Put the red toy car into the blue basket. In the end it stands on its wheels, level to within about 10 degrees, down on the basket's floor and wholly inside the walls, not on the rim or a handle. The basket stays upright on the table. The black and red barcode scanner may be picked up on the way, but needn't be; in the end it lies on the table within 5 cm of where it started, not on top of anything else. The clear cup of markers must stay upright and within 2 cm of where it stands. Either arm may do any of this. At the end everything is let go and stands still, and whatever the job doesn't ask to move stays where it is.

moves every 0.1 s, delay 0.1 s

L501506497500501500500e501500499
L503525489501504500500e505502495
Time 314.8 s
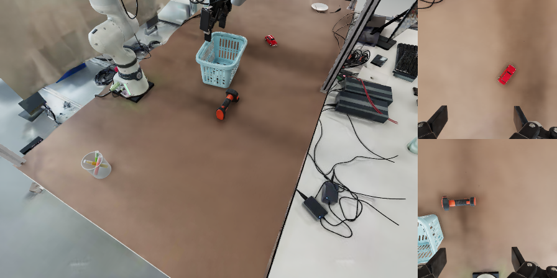C555 R509594417492600506447501415088e418550477 L643603632500600494445495416088e547549706

L505552477501509499500e510504490
L505584464502515499500e515507484
L500614456503520499500e520510477
L490635454504524498500e522513472
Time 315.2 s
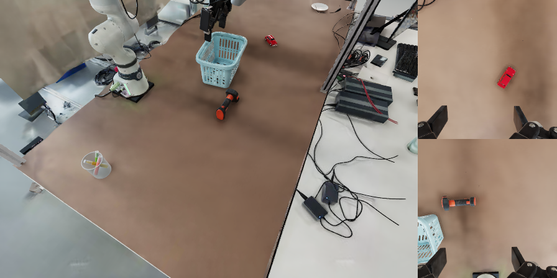C555 R509594417492600506447501415088e418550477 L644617626499600494439495421088e550550703

L490601468503519498500e515510479
L481603474503521498500e513511478
L472604479502524497500e511511477
L461614483502527496500e509512475
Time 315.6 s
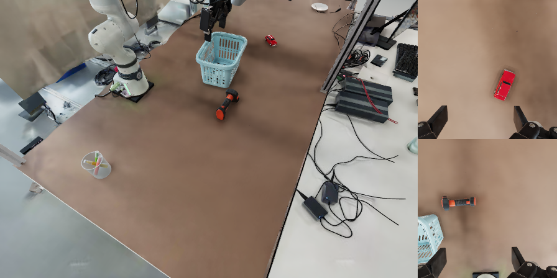C555 R509594417492600506447501415088e418550477 L640653614498600497424496435088e557554695

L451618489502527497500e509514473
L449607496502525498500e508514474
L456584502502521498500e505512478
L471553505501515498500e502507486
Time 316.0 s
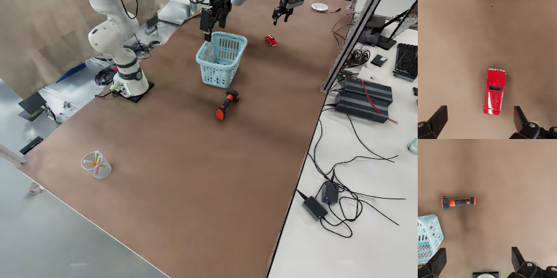C555 R509594417492600506447501415088e418550477 L623692609498600500409498458088e560559687

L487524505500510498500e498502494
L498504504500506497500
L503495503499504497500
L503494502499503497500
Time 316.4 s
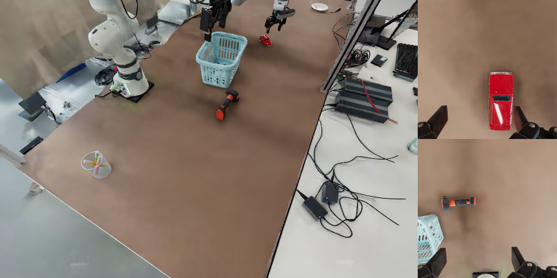C555 R509594417492600506447501415088e418550477 L619699610498600501407498464088e561561683

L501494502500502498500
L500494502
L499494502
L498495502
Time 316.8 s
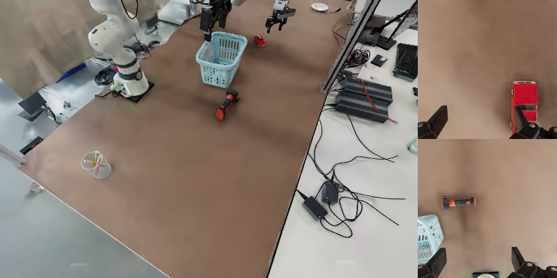C555 R509594417492600506447501415088e418550477 L620698610499600500406499465088e561561684

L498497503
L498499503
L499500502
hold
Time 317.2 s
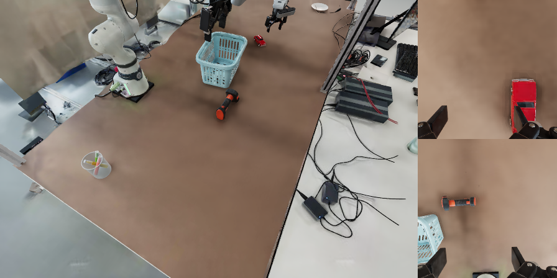C555 R509594417492600506447501415088e418550477 L620697610500600501406500466088e560560684

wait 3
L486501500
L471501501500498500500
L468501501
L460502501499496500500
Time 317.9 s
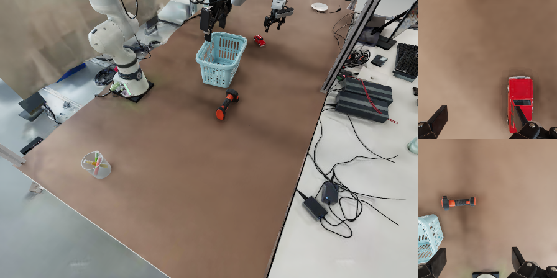C555 R509594417492600506447501415088e418550477 L616698611500600501406500466088e559559684

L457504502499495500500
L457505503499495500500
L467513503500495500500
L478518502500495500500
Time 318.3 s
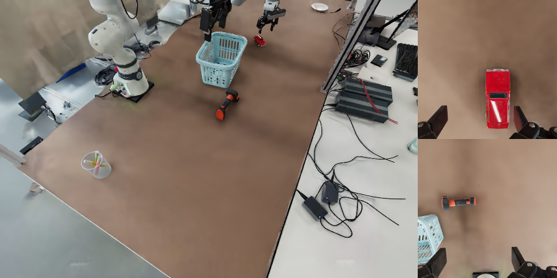C555 R509594417492600506447501415088e418550477 L603701611499600501406500465088e555557685

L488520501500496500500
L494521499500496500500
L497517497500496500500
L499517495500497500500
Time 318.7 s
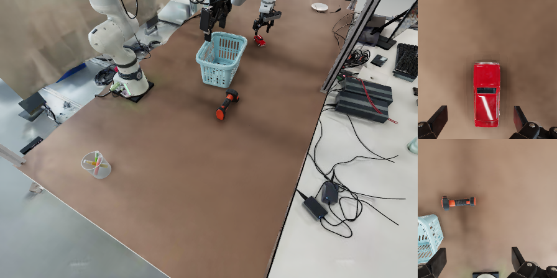C555 R509594417492600506447501415088e418550477 L600704613499600501407500464088e554557685

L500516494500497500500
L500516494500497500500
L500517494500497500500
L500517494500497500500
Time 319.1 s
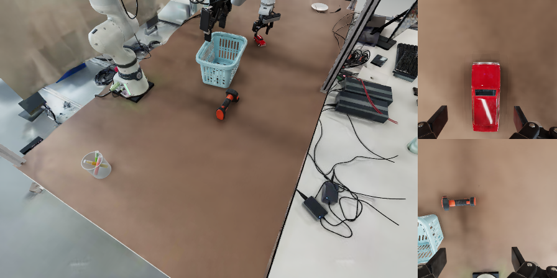C555 R509594417492600506447501415088e418550477 L600707613500600500407500464088e555559683

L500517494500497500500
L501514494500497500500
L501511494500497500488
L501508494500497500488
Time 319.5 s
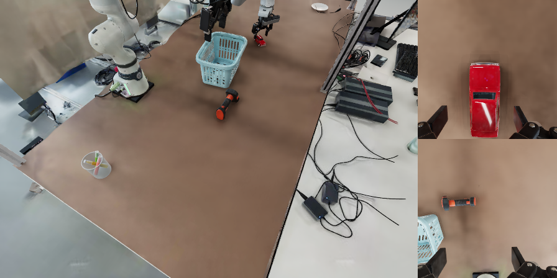C555 R509594417492600506447501415088e418550477 L600710613500600500407500464087e556560682

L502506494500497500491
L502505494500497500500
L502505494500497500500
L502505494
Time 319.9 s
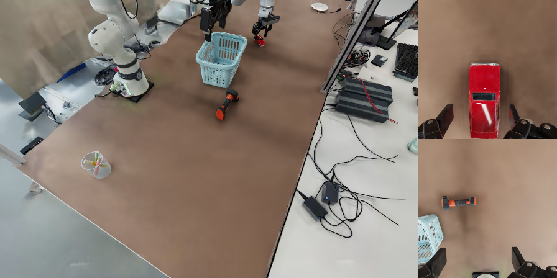C555 R509594417492600506447501415088e418550477 L600711613500600500407500462076e557560681

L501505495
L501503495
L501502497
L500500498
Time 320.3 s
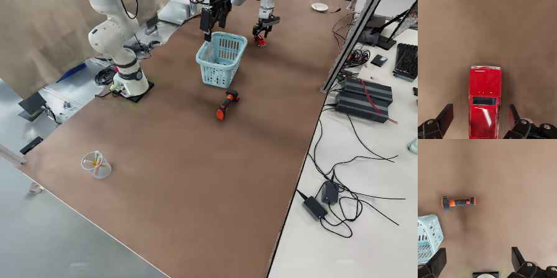C555 R509594417492600506447501415088e418550477 L600712612500600500408500461076e557561680

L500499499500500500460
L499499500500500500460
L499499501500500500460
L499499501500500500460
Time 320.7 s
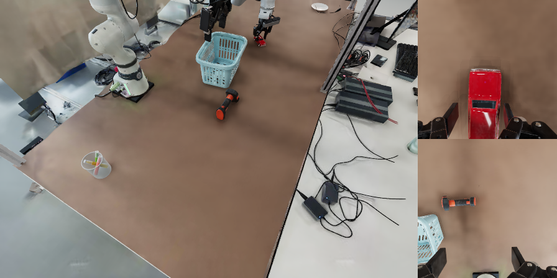C555 R509594417492600506447501415088e418550477 L600712611500600500408500461059e558562680

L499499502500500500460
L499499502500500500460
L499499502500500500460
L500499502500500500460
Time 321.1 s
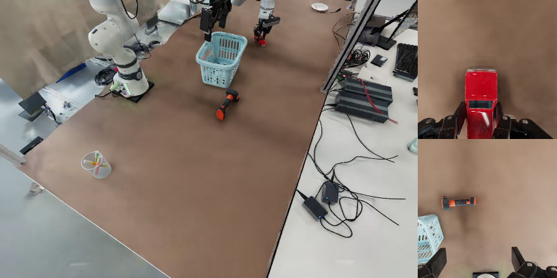C555 R509594417492600506447501415088e418550477 L600712611500600500408500461043e558562680

L500499502500500500460
L499499502
L499499502
L500499502
L500499502
L499499502
L499499502
L499499502
L499499502
L500499502
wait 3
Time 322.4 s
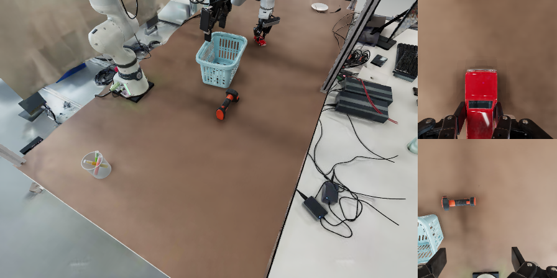C555 R509594417492600506447501415088e418550477 L600712612500600500408500461043e557561680

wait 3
L500482499
L500464498
L497443497500501500490
L494427497501502501490
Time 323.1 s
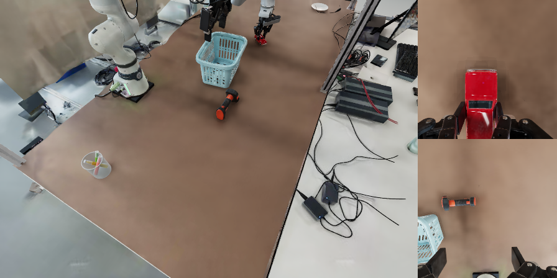C555 R509594417492600506447501415088e418550477 L601708611500600499408500461043e556559682

L488419493501505501490
L484417490501508501490
L478422482500511502490
L473428475500514502490
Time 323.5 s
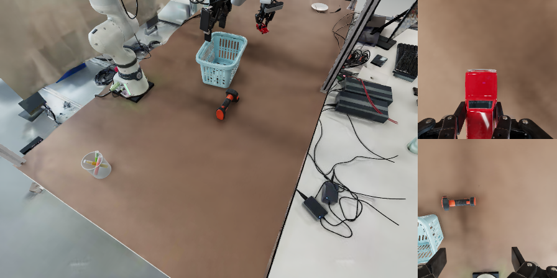C555 R509594417492600506447501415088e418550477 L599686609502600500407502465043e547552692

L465437465500515503490
L459445457501516504490
L457458454501514505490
L459469454501513505490
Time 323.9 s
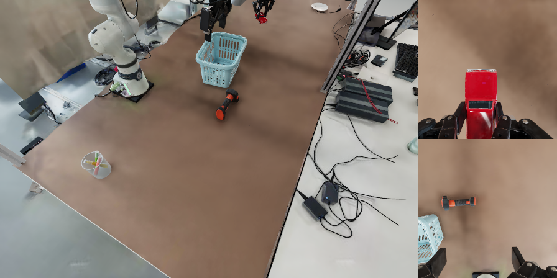C555 R509594417492600506447501415088e418550477 L591667602504600500403504477043e540549699

L462477456501512505490
L473486467501509505490
L474491465501509505490
L473493462501509505490
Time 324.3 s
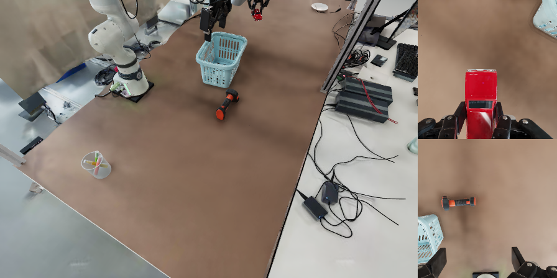C555 R509594417492600506447501415088e418550477 L580658592505600499401504487043e538549697

L468493457501510505490
L473495463501509505490
L472496462502509505490
L471497460502510505490
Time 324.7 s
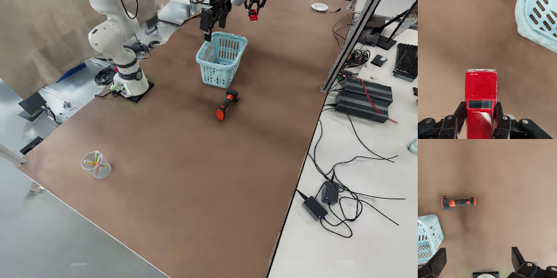C555 R509594417492600506447501415088e418550477 L574656584504600499400504493043e538550694

L468497456502511504490
L474499462502509504490
L473501461502509503490
L473502460503510503490
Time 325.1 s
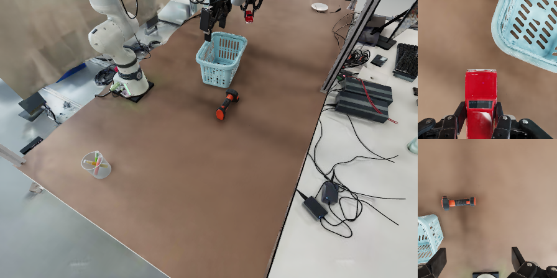C555 R509594417492600506447501415088e418550477 L565654576502600498400502501043e539552690

L470502456503511502490
L476502463503509502490
L474504461502509502490
L473505460502509502490
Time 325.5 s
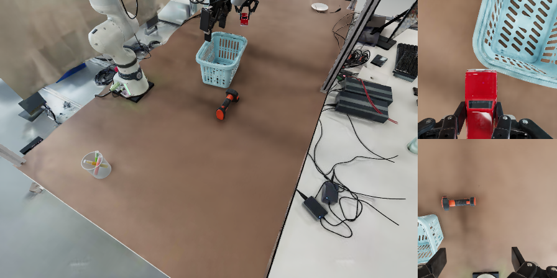C555 R509594417492600506447501415088e418550477 L558654567502600498400502509043e540554684

L469505456502510502490
L475506464503508502490
L474507462503508502490
L473509460503509502490
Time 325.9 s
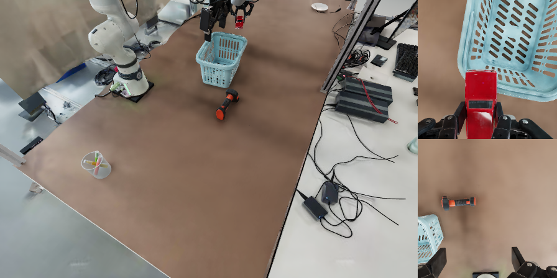C555 R509594417492600506447501415088e418550477 L550654559502600498401502516043e540558677

L469509456502510502490
L475509463502508503490
L473511462503508503490
L474512462503509502490
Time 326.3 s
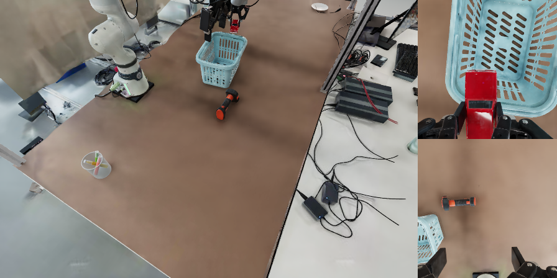C555 R509594417492600506447501415088e418550477 L542655550502600498403502522043e540563670

L473512461503510502490
L474513464502509502490
L477513468502508502490
L481513472503507502490
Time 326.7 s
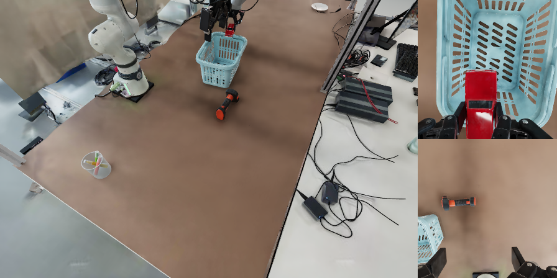C555 R509594417492600506447501415088e418550477 L535656542502600498404502529043e539569663

L485512476503506502490
L487511479503506502490
L488510482502505502490
L489510484502505502490
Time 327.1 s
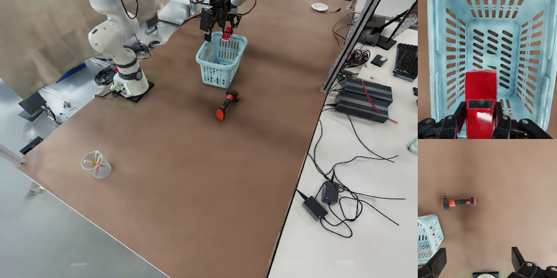C555 R509594417492600506447501415088e418550477 L532658537501600499405502532043e538574658

L490509485502505501490
L490509486502505501490
L489509487502505501490
L491509489503504501490
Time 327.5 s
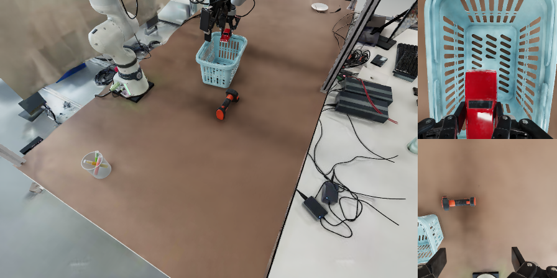C555 R509594417492600506447501415088e418550477 L529658534501600498406502534043e537577655

L493509492503504502490
L495509493503504502490
L496508494502503502490
L496508495502503501490
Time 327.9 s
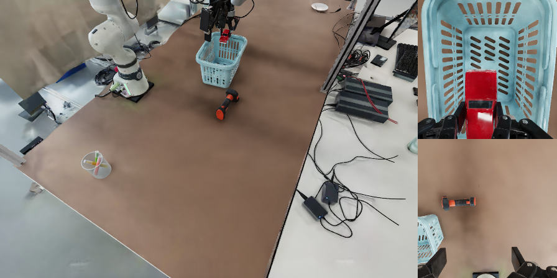C555 R509594417492600506447501415088e418550477 L529659533501600499406502535043e536579654

L495508496502503501490
L495506495502503501490
L497502495
L499499495
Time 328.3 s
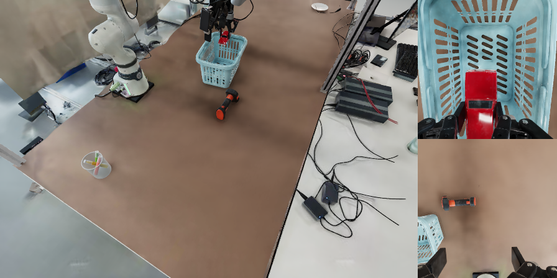C555 R509594417492600506447501415088e418550477 L528661533501600501407500537043e536581652

L501496497
L502496499
L501497501
L500499502
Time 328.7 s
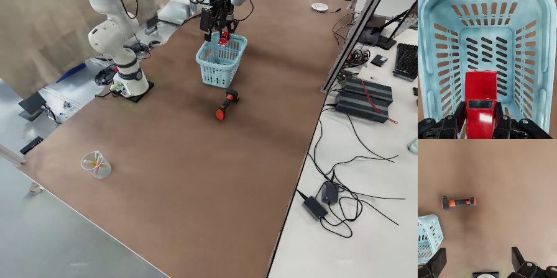C555 R509594417492600506447501415088e418550477 L528661532500600501407500538043e536582651

L500500502
L500501502
L500501502
L500500502
L500500502
L500500502
L500500502
L500500502
L499500502
L499500502
L499500502
hold
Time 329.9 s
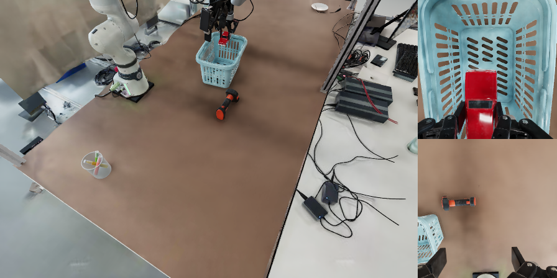C555 R509594417492600506447501415088e418550477 L528661532500600501407500538043e536582651

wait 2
L500498501
L499513501
L498529500
L498530499
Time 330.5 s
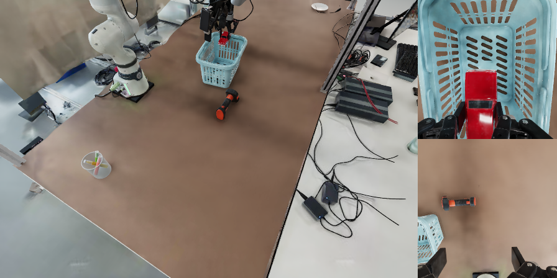C555 R509594417492600506447501415088e418550477 L528662532501600501408500538043e536582651

L498538497
L498543495
L498548493498498501490
L498553492498498501490
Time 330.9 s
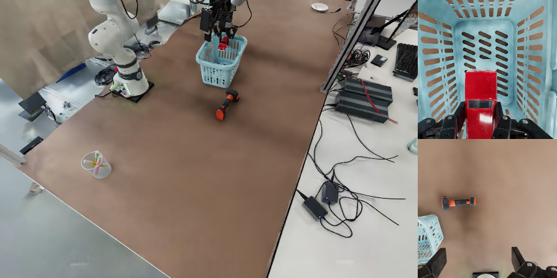C555 R509594417492600506447501415088e418550477 L527672534501600502408500539043e536583651

L497555492498497501490
L497555491498497501490
L497541491498498500490
L498540490
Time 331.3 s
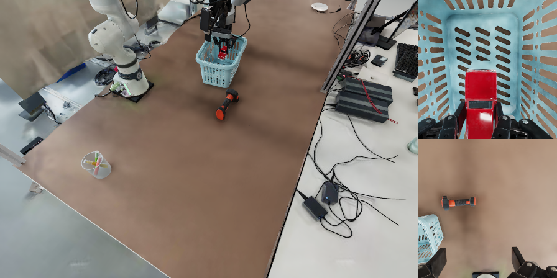C555 R509594417492600506447501415088e418550477 L527686535500600503408499538043e537586649

L498540490497498499490
L499542489497498499490
L499533490
L499531490
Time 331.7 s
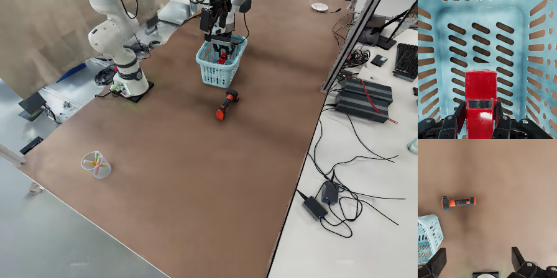C555 R509594417492600506447501415088e418550477 L527697535499600502407498537043e537590647

L499528490
L499526489
L499525490498499498490
L499521490
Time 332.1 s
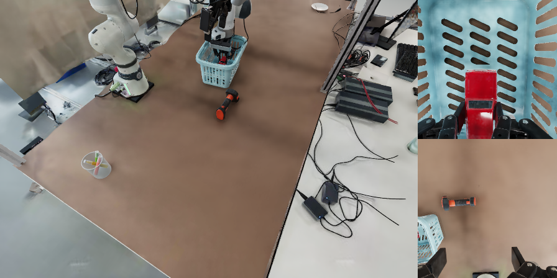C555 R509594417492600506447501415088e418550477 L527704535498600502407497537043e538593645

L499518489498499498490
L499517488497499498490
L499516488497499498490
L499517488497499498490
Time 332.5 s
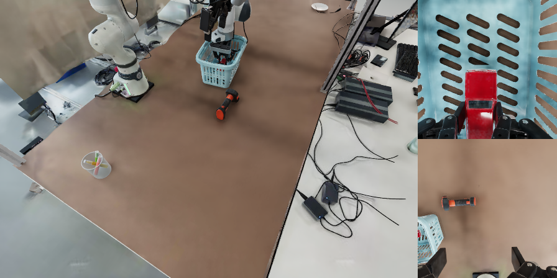C555 R509594417492600506447501415088e418550477 L527707535498600502407497537043e538595645

L499517489498499498490
L499515489498499498490
L499512488498499498490
L500509487497499498490
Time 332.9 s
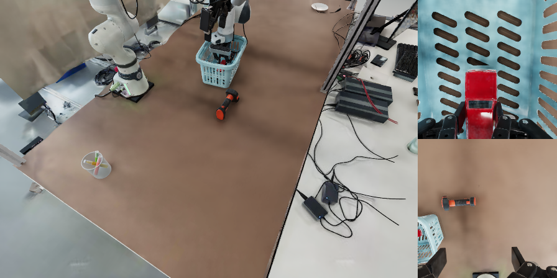C555 R509594417492600506447501415088e418550477 L527710535498600503407497537043e538596644

L500508487497499498490
L500507487497499498490
L499507488498499498490
L498507489
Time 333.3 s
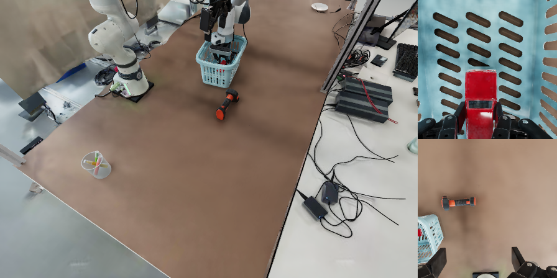C555 R509594417492600506447501415088e418550477 L527710535499600502407498537043e538596644

L498506491
L498504493
L499503497
L500503500
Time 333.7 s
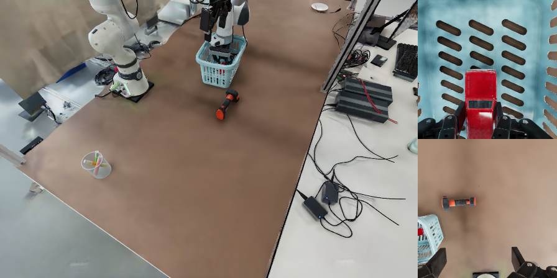C555 R509594417492600506447501415088e418550477 L527711531500600500407500537043e537599643

L500503503
L500503504
L500503504
L500503504
L500500504
L500498504
L500498504501500500525
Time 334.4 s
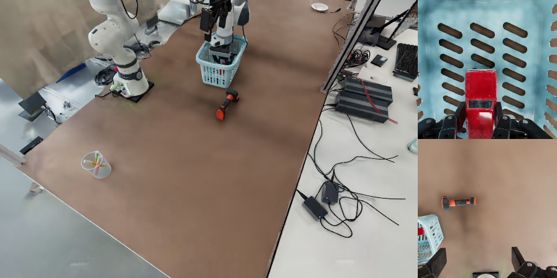C555 R509594417492600506447501415088e418550477 L527711531500600500407500536043e537599643

L500498504501500500525
L500498504501500500525
L500497504501500500519
L500495503501500500510
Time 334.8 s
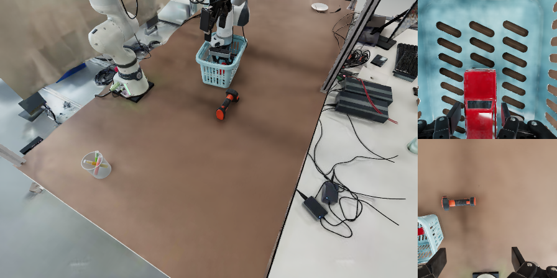C555 R509594417492600506447501415088e418550477 L527712531500600500407500536062e537600643

L500494502
L501494503
L501495503
L501496503
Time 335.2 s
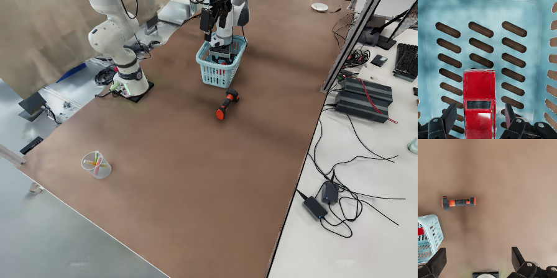C555 R509594417492600506447501415088e418550477 L526712531500600500407500536068e537600643

L501496503
L501496503
L501497502
L500498502
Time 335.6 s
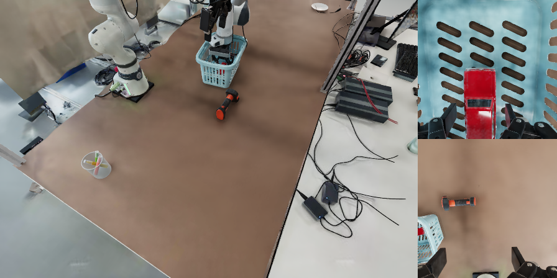C555 R509594417492600506447501415088e418550477 L527711532500600501407500536068e537599643

L500485502
L500472502
L500454502
L500440503
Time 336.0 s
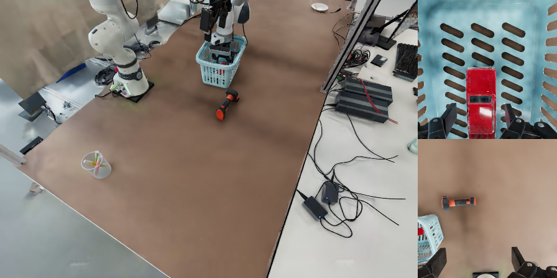C555 R509594417492600506447501415088e418550477 L527707531500600501407500536068e537597644

L499432503
L498429504
L497430504
L496432503
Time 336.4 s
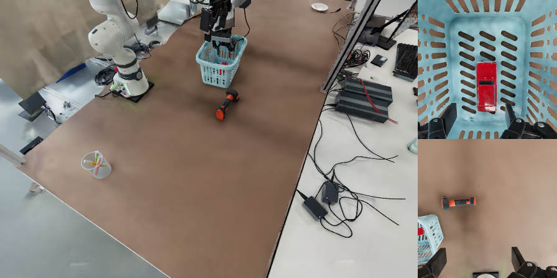C555 R509594417492600506447501415088e418550477 L528686531503600501407502536068e537589647

L495434501500501503500
L495435500500501504500
L494436498500501504500
L494437497500502505500
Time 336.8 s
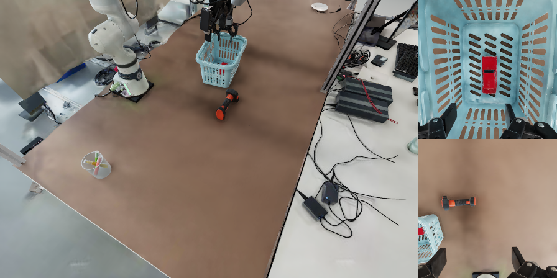C555 R509594417492600506447501415088e418550477 L528665533504600501406504535068e536582652

L493458496500502505500
L492479495499503504500
L491497494500503504500
L491506494500503504500
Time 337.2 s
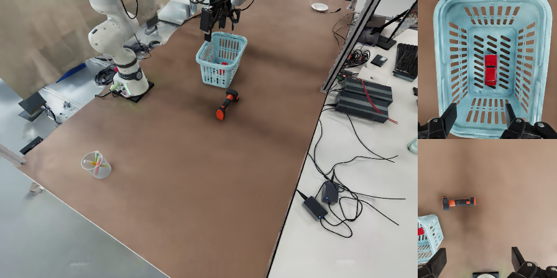C555 R509594417492600506447501415088e418550477 L529650533504600500406503534068e535579653

L491507494500503504500
L491506493500503504500
L493506493500503503500
L496504493
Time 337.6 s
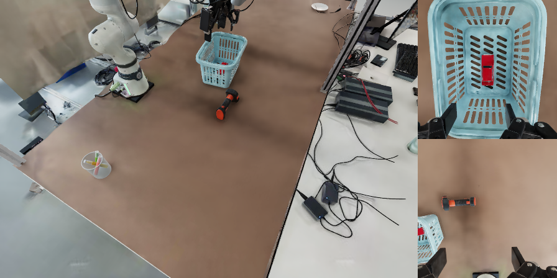C555 R509594417492600506447501415088e418550477 L527651534502600501407501536068e535580653

L499502494
L501500496
L501498498
L501498501
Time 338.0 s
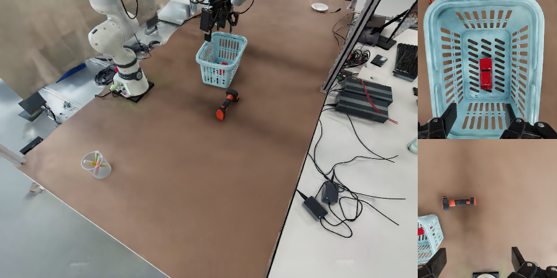C555 R509594417492600506447501415088e418550477 L527652532500600501407500537068e534582651

L501498502
L500499502
L500500502
L500500502
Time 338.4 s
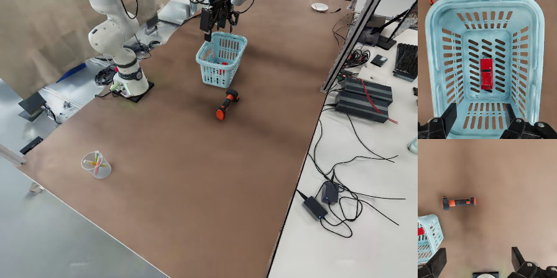C555 R509594417492600506447501415088e418550477 L527651531500600501407500537068e534582651

hold
hold
hold
hold
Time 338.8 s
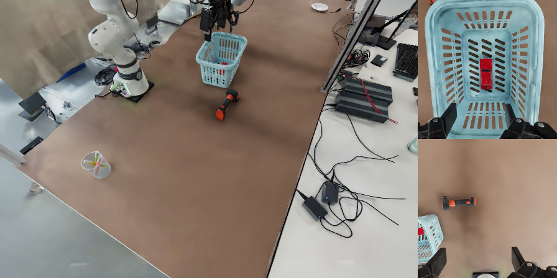C555 R509594417492600506447501415088e418550477 L527651532500600501407500537068e534582651

hold
hold
hold
hold
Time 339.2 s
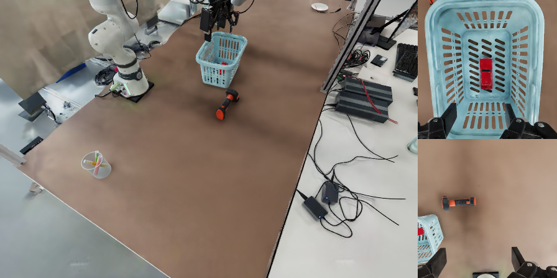C555 R509594417492600506447501415088e418550477 L527651532500600501407500537068e534582651

hold
hold
hold
hold
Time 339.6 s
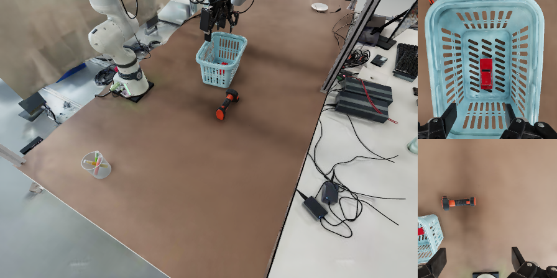C555 R509594417492600506447501415088e418550477 L527651532500600501407500537068e534582651

done
